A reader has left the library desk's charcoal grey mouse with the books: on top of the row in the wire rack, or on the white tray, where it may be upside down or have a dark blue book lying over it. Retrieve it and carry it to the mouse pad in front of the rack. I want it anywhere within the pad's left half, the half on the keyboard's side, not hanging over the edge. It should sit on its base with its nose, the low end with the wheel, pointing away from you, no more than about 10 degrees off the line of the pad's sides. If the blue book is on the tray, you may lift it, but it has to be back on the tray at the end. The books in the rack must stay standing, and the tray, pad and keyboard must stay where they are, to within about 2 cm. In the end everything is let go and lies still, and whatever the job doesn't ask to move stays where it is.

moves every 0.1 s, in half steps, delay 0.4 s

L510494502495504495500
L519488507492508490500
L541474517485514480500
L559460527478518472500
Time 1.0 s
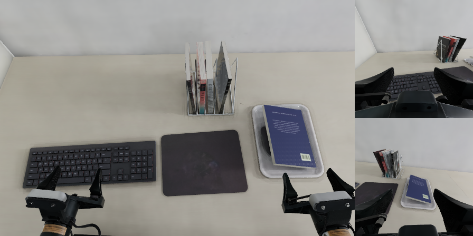C562 R574664297495529596600495507100 L432662299507525597600503492100

L584446542472522464500
L602438554467524459500
L618444565463522458500
L625450569463520460500
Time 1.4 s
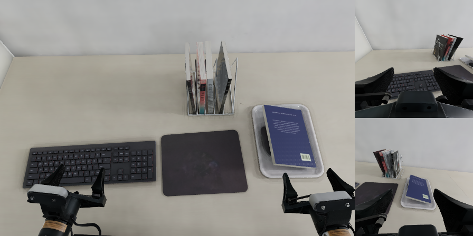C562 R574664297495529596600495507100 L435661300513532594599498487100

L633464569462516464500
L638474568463516468500
L641486564462514470500
L642494558466514473500
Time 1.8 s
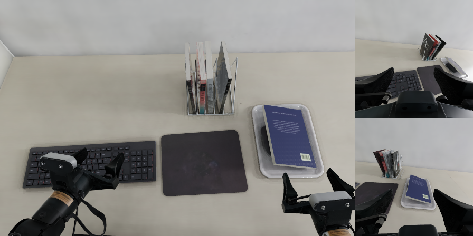C562 R574664297495529596600495507100 L451653308533546583594475476100

L646506549467514477500
L646516541466514481500
L649524531465514483500
L649530523465512483500
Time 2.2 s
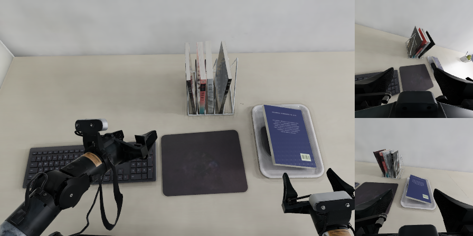C562 R574664297495529596600495507100 L473650319548556568586454477100

L649538513467512483500
L647542506468510486500
L647548498468510486500
L645550491468510488500
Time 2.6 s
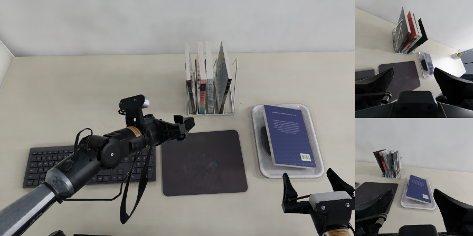C562 R574664297495529596600495507100 L496654326558562552579442481100

L643554482468512488500
L641558474470512488500
L637562464472512489500
L636564458472510489500
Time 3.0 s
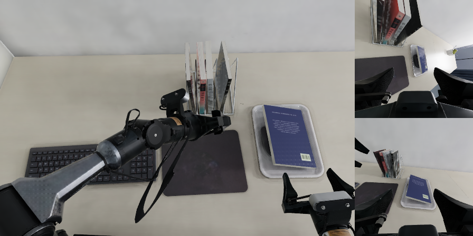C562 R574664297495529596600495507100 L519661328565566538574434487100

L622560457473510491500
L610554456475510492500
L586542460479508493500
L571536462483506494500
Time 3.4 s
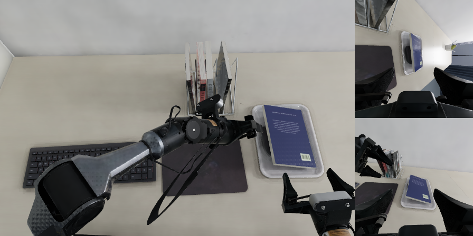C562 R574664297495529596600495507100 L541672325571567523570428494100

L553524470489504495500
L541516475491504496500
L525506484495504497500
L515500489
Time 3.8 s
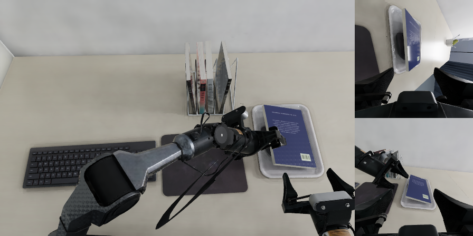C562 R574664297495529596600495507100 L557682319574567512567426500100

L511496490
L509496490
L508498492
L506500491
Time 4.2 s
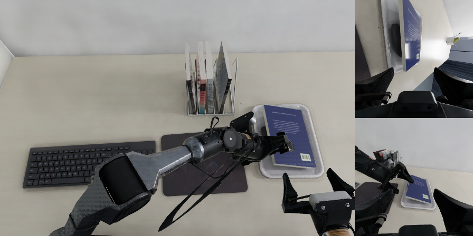C562 R574664297495529596600495507100 L562685317575566509566425502100

L503498495
L503498497
hold
hold
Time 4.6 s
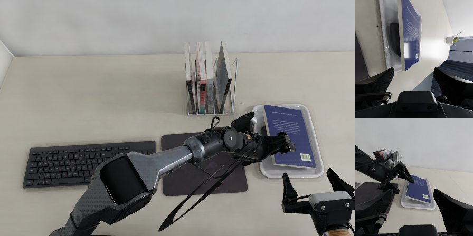C562 R574664297495529596600495507100 L563684316575566508566425502100

hold
hold
L510514500
L522526501500498500500
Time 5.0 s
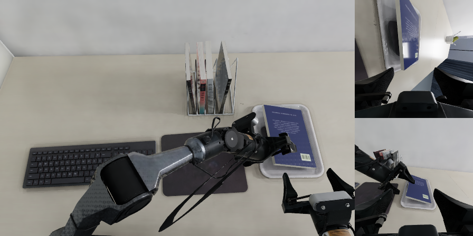C562 R574664297495529596600495507100 L564684315575565507565424501100

L536538503
L544544505500496500500
L549544510
L550544513
L534528513
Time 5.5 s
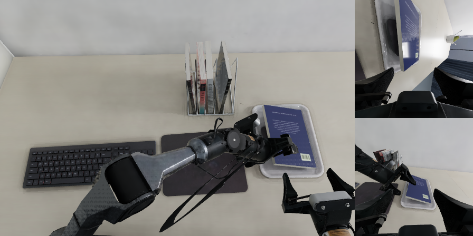C562 R574664297495529596600495507100 L566687315575565507566424501100

L526520513
L522514512
L519510513
L516510508
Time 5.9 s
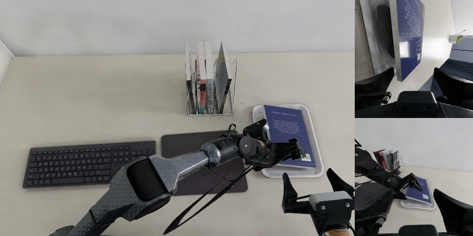C562 R574664297495529596600495507100 L574695315575566506566425503100

L509504506502498500480
L505498505502498500480
L505486505502498500464
L505478503502498500473
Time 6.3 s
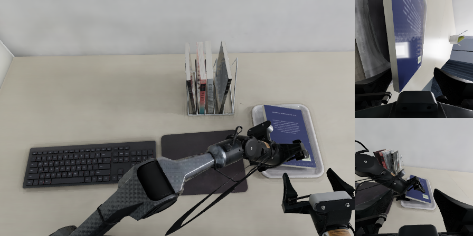C562 R574664297495529596600495507100 L577698316575566507566425503100

L506472501500500500461
L510462502502500499473
L511456505503500497460
L511458507503498497469
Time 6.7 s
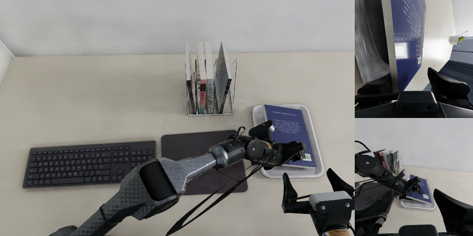C562 R574664297495529596600495507100 L578698316575566508566425503062

L507466506503498497482
L495500505501498504487
L496496509504500501487
L496496509502498500487
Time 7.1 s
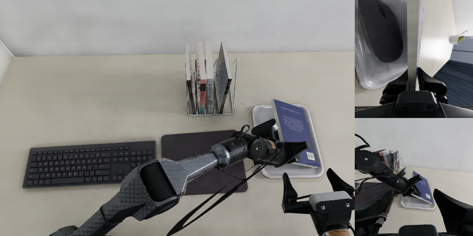C562 R574664297495529596600495507100 L580693316575566507566425503016

L496496509
L496496509
L498496508
L499496506
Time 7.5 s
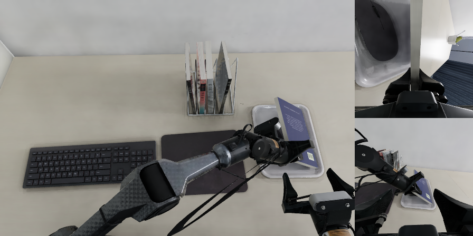C562 R574664297495529596600495507100 L581692315575566507566425504013

L499496504
L499496504
L499496504
L499496504
L499496504
L499496504
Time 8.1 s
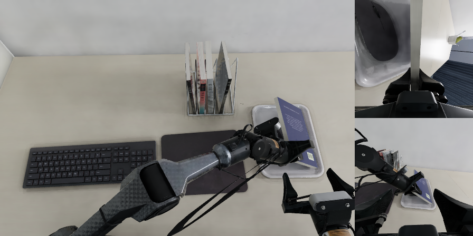C562 R574664297495529596600495507100 L581692315575566507566425504013

L500498502
hold
L500498502
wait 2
R500500500500500500490 L500480502
R500500500500500500490 L501462502
R500500500500500500494 L496426499
L495392497500502498490
L461374482501506496490
L429370470501510494490
L393400459501512494490
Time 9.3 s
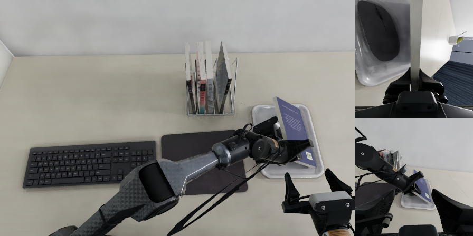C562 R574664297495529596600495507090 L579691316573568508568426505013

L375432454500512494490
L367462456500508492490
L367472464502504490490
L368478475505498489490
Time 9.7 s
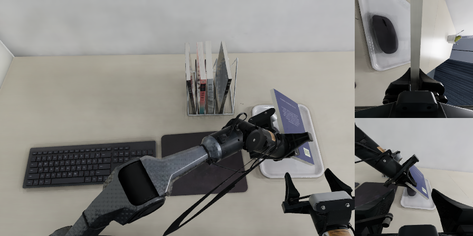C562 R574664297495529596600495507090 L570676313572569505569428503013

L366482483507496489490
R499498504492500498500 L377490488506494491490
R498496508486500499500 L389496491506494491490
R497490520472500497500 L415498493506494493490
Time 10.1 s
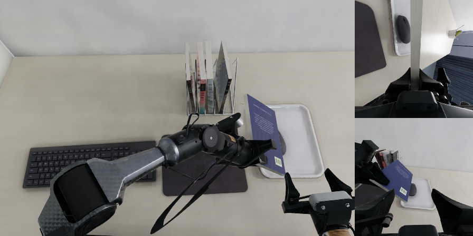C562 R574664297495529596600495507090 L546671306573569500569427502013

R499486531462500495500 L434498494506494493490
R498492549452500494500 L458496496505496495490
R497500563444500494500 L472494497503498495490
R495518577439498495500 L490492498
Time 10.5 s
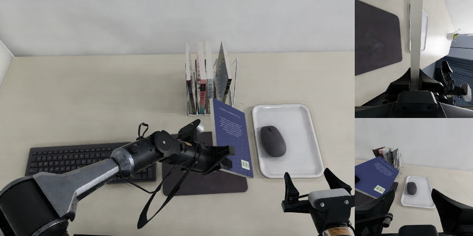C562 R573665297495534594600495508090 L524672303574567504567426503013

R495532585437498495500 L500490498
R495558594437496497500 L509488498
R495576596437498497500 L511486499
R497586586443496498500 L511486499
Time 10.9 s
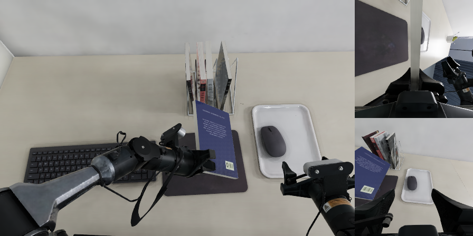C562 R573664305496559581599494509090 L515673303574567508567425504013

R497588576449498499500 L511486499
R498578555463498499500 L508488500
R498570543473498499500 L508490500
R499552527484498500500 L506492500
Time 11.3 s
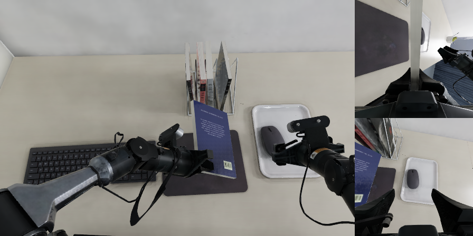C562 R571674320496584554599496513090 L514673303574566508566425504013

R499536518492500500500 L504494499
R501518513 L502496499
R501506511
R500502510
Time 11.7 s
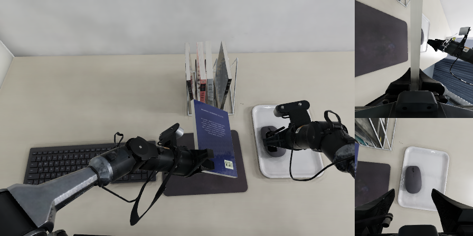C562 R571688329496594534599499515090 L515673303575565509565424504013

R500500508
R500500508
R500500508
R500498506
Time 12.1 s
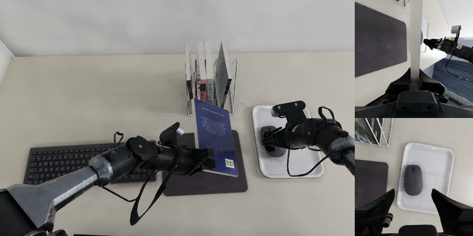C562 R571691330496595531599499515090 L515672304576565509565424503013

R501498504
hold
hold
hold
hold
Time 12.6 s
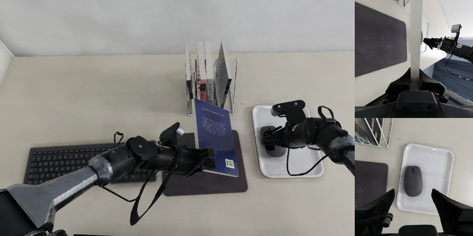C562 R571691331496595532599499515090 L515672303576565509565424503013

R499516504500498500500
R498530508
R497554514500494500500
R494570515500492500500
R495570511500492500500
R496560507
R497542503
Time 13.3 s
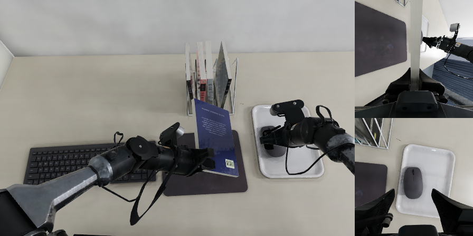C562 R571694333496595532599499515090 L515672303576565509565424504013

R498530500
R499518496
R498510491
R498506491
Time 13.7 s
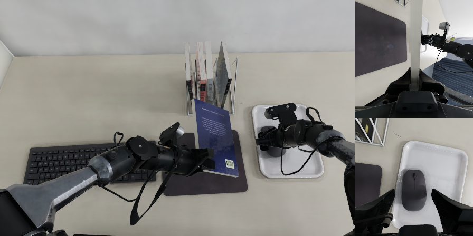C562 R570703336495594533598500517090 L515672303576565509565424504013

R498506491
R499506489
R499506489
R498504491
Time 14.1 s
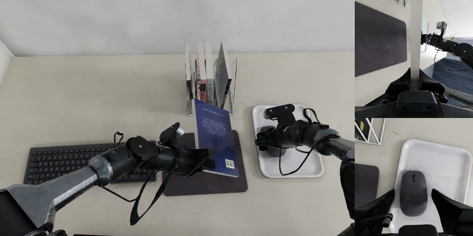C562 R570706337495594533598500517090 L515672303576565509565424504013

R498504493
R499502496
hold
hold
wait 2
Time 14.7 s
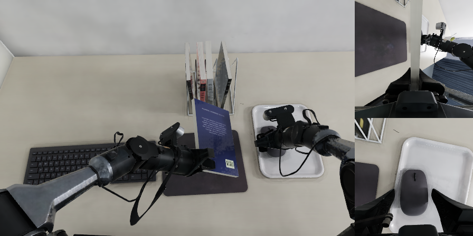C562 R570706336494594532598499518090 L515672303576565509565424504013

R500500500500500500460
R500500500500500500460
R500500500500500500460
R500500500500500500460
R500500500500500500460
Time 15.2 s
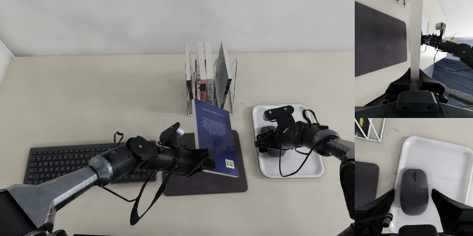C562 R570707336494595532598499518083 L515672303576565509565424504013

R500500500500500500460
R500482500
R500464500
R516440487
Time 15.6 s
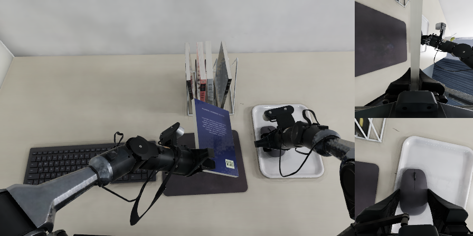C562 R569707336494595532598499518064 L515672303576565509565424504013

R534418480502502500490
R567412461504504501490
R591418442502506499490
R603430425502506499490 L516498502
R604438415500508500490 L532494506500502500490
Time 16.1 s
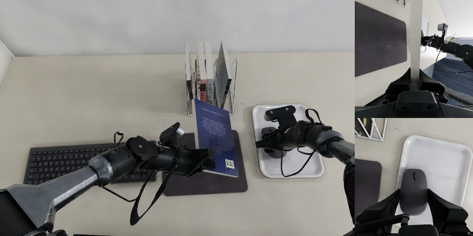C562 R570704334494595530598500518064 L515672303576565509565424504013

R604442413500506500490 L562494509500504502490
R604440415500506500490 L583500515497504503490
R594446423502506500490 L609506519497504505490
R584448428 L622510522
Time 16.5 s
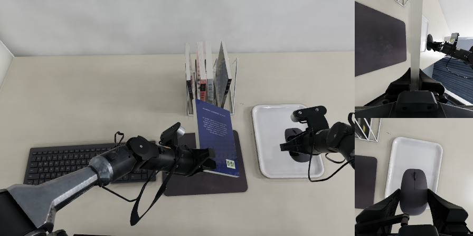C562 R585690324496595532599500514064 L517671303576564508564423503013

R569452447502504500490 L631518529499500504490
R558456459 L632522533
R542464473 L632530539
R530470481 L629534543503494503490
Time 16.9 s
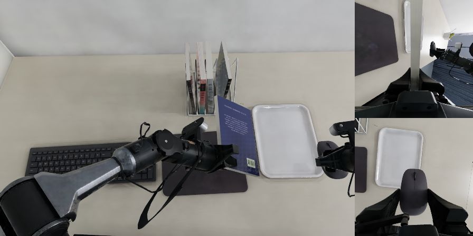C562 R602682310497595531600501509064 L532669304576565503565424501013

R517476492 L629540545503494503490
R508480500 L627544546504492501490
R505482503 L610550540504492501490
R505484505 L592554536504492499490
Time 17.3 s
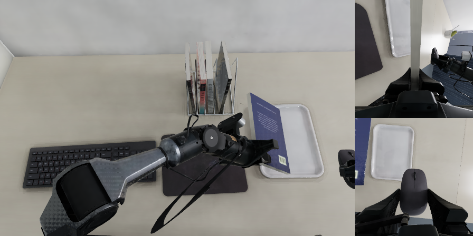C562 R611678303496595531600501507064 L554672308575566501566425500013

R505484505 L561556528504492499490
R505484505 L540558522502494499490
R503486503 L520548517503496497490
R501492502 L511538515503496497490
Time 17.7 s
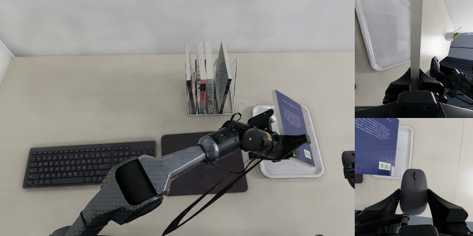C562 R612677302496595531600501508064 L574680314574567504567425501013

L509522515505496495490
L506514516506494493490
L505512514505494495514
L503514513503494495509
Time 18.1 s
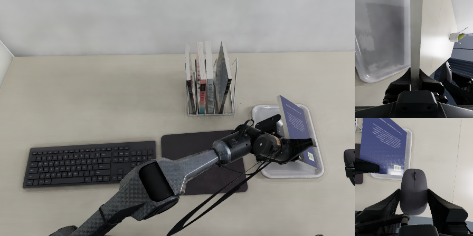C562 R613676302497595532600501508064 L580690315573568504568427502013

L501514511502496499525
L498520510502496500517
L496526509499496504531
L496530509500496506522
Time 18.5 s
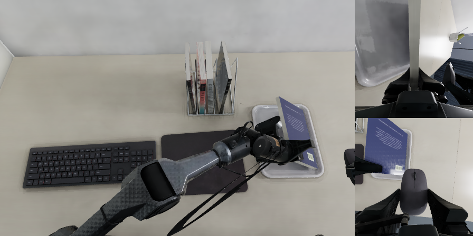C562 R613675302497594533600500508064 L581691315574567505567426501019

L498536508500494508532
L499540506500496510522
L501540504499496512525
L501540504499496512515
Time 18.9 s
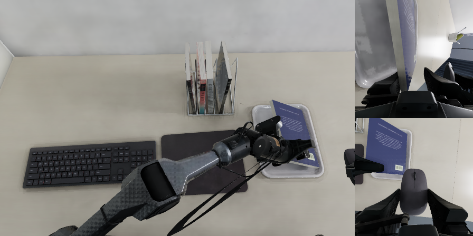C562 R613675302497594533600500508064 L581692316574567506567426500055

L488534505498496516508
L476528504497496520500
L466524504499496522500
L460522504498496524500
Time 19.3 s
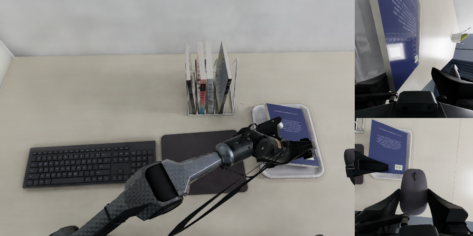C562 R613675302497594533600500508064 L581695316571570507570429500092

L458520504500498525500
L458512504500498525500
L473504508500496515500
L485502509500496508500
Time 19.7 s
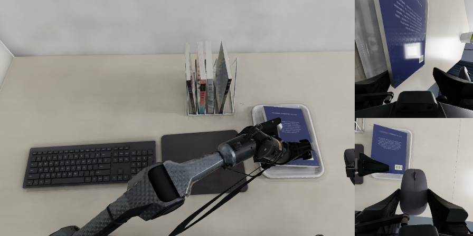C562 R613675303497594533600500508064 L578698316564577507577436500096

L492510506
L493514504
L493520504
L493520504
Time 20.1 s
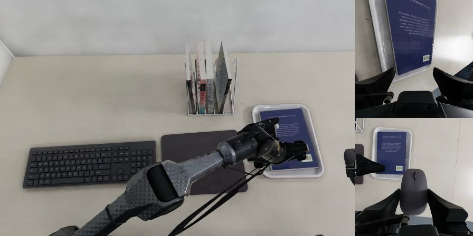C562 R613675303497594533600500508064 L573698316555583507583445500096

L493518502
L493518502
L495516503
L496514501
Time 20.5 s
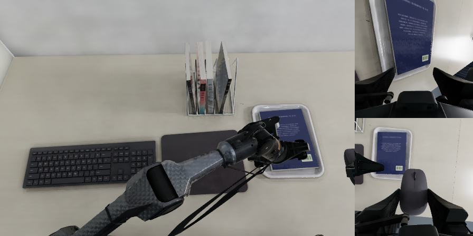C562 R613675303497594533600500508064 L573697316555583507583445500096

L498508501
hold
hold
hold
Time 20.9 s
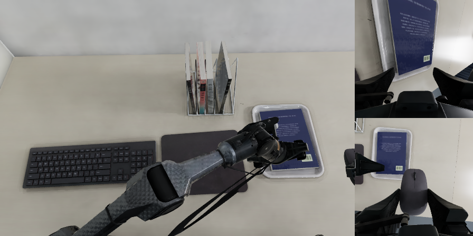C562 R613675303497594533600500508064 L572698316554584507584446501096

L496482499
L488466499
L471440509503498497500
L457412524507498496500
R483502502 L433400551514496495500
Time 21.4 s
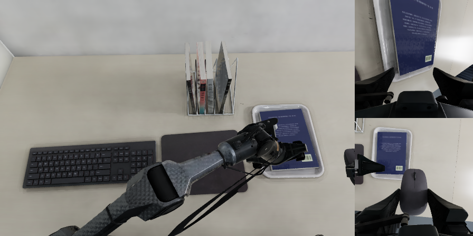C562 R613675303497594533600500508064 L572699316553584506585447501096

R464506503 L416400572520496495500
R430514507 L399410580524496496500
R405524507 L393418582528496497500
R382530510 L386422575527496499500
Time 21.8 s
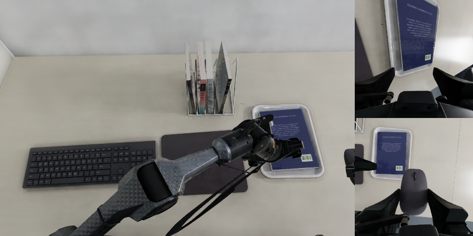C562 R613675303497594533600500508064 L566692317552585508585447502096

R370532510499504498490 L384422568527496499500
R361534512500506498490 L379424556529496501500
R360534514500508498490 L374426549529496501500
R362534517501508496490 L368430539530496503500
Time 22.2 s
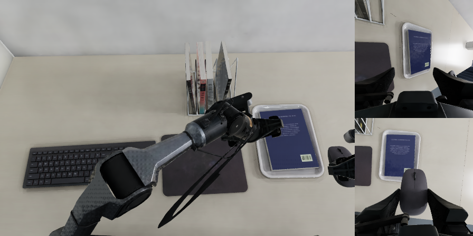C562 R600676305496594533600501509064 L550679329553583518584446499096

R363532519503506497490 L366432532530496503500
R363534521501506496490 L364434524532496506500
R360536523 L362436515532496506500
R357532528 L361442504533496508500
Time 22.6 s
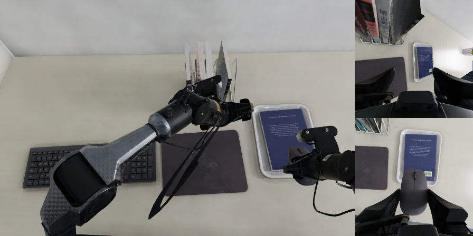C562 R575680307496595532600501509064 L530668338551580531585447495096

R352530529 L358446497532496510500
R351530526 L359450487532494512500
R351532526 L359454479533494515500
R353532525 L361460469533494517500
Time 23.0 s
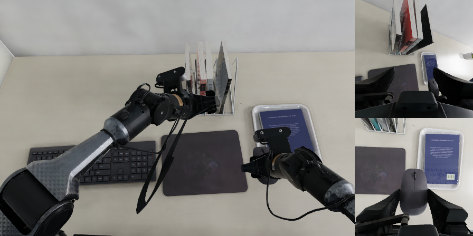C562 R552685309499595531600499507064 L507659342548576544587451490096

R358534522 L361464461535494517500
R373536520 L364472451536492521500
R386538517501500494490 L366476444535492523500
R410538514501500494490 L370484436537490526500
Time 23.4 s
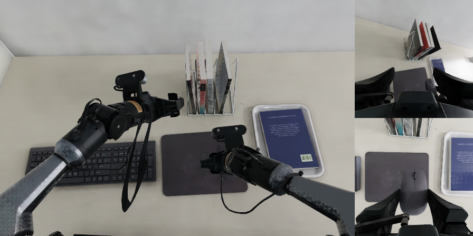C562 R526690314498594533600500506064 L483652339541570558590459486096

R426538514501498494490 L373490429536490530500
R454542511501498494490 L388496430534490529500
R473546510501498494490 L401500434531490531500
R490546506501498494490 L423502444528492528500
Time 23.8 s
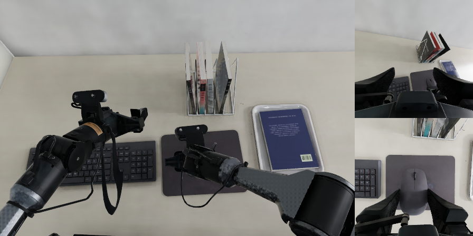C562 R503695316498594533600500506064 L460649331530563572595472485096

R497542505503498495490 L440502452523492522500
R499536506 L457500466518494517500
R500530506 L471498476513496514500
R503526503 L484498488509498506500
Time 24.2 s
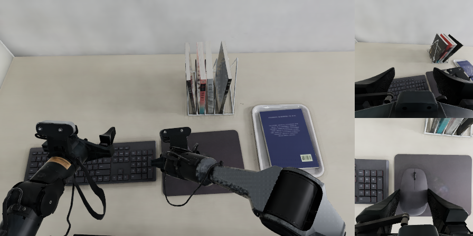C562 R495701317500595533600498506064 L441649319516553584599491487096

R504524501 L495496495
R506522500 L500494500
R508520500 L502492500
R508518500499496496490 L500492500
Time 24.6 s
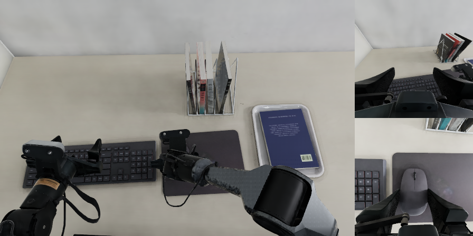C562 R494705318500594534600498505064 L433649313508546589599503490096

R509516498499496496490 L500494500
R509516498499496496490 L500494500
R507516496499496496490 L500496502
R507512498
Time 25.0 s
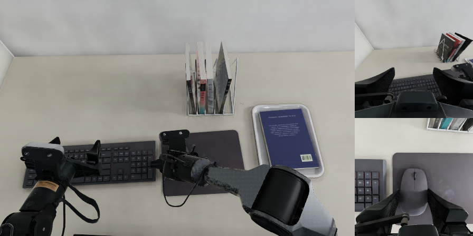C562 R494705319500594534600499504064 L433650313507545589599503490096

R504508499
R504506501
R504504501
R504504501
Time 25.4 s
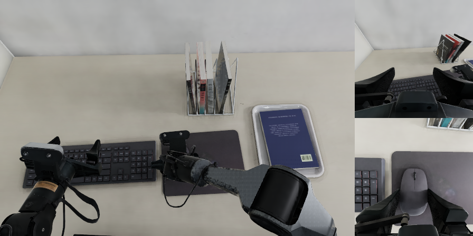C562 R494707318500594533600498505064 L433649313508544590599503490096

R504504501
R504504501
R504504501
R504504501
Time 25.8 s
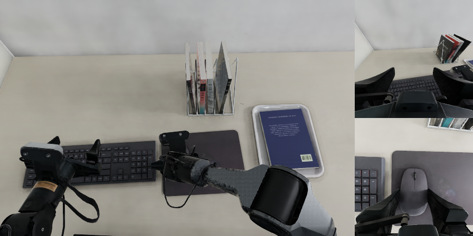C562 R494707318500594534600498506064 L433649313508543590599503490096

R502504500500500498526
R502504500500500498526
R504502501500500498522
R498494500
R496490501
R496490501
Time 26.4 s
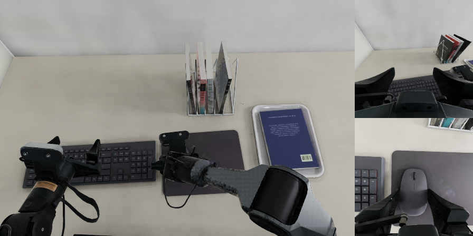C562 R495707318501594534600497507075 L433649313508543590599503490096

R496490501
R496490501
R496488501
R495474497
R496460493
R497440487
R496428483
R497426481
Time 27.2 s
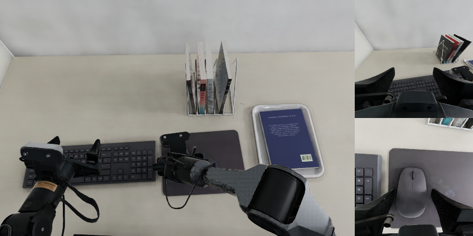C562 R495708318502594534600496507088 L433649313508543590599503490096

R497432481
R498448483
R498462485
R497478489
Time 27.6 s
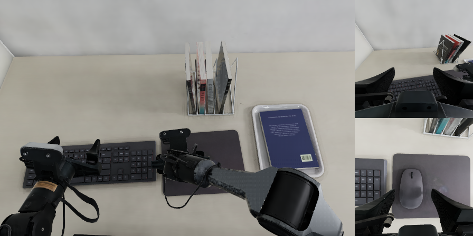C562 R495699317501594534600496506088 L433649313508543590599503490096

R496488493
R495492495
R495494497
R495494497
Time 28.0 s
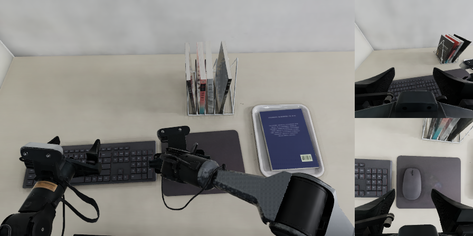C562 R495692315501594534600496506088 L433649313508543590599503490096

R495494497
R495494497
R499496498
hold
hold
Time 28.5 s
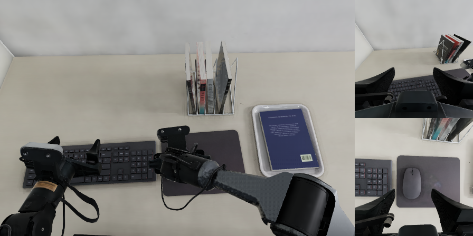C562 R495691315501594534600496506088 L433649313508543590599503490096

hold
hold
hold
hold
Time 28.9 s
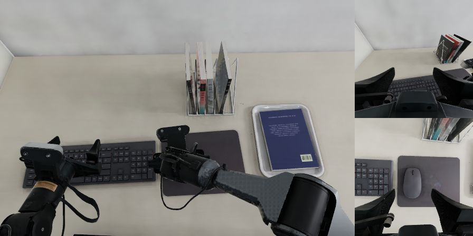C562 R495691315501594534600497506088 L433649313508543590599503490096

hold
hold
hold
hold
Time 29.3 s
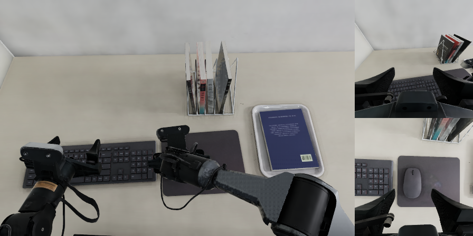C562 R495691315501594534600497506088 L433649313508543590599503490096

hold
hold
hold
hold
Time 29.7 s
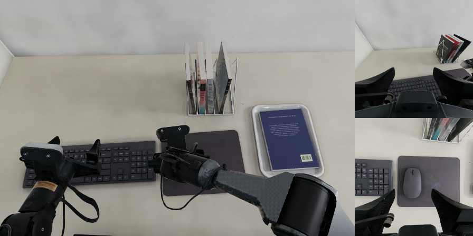C562 R495690315501594534600497506088 L433649313508543590599503490096

done
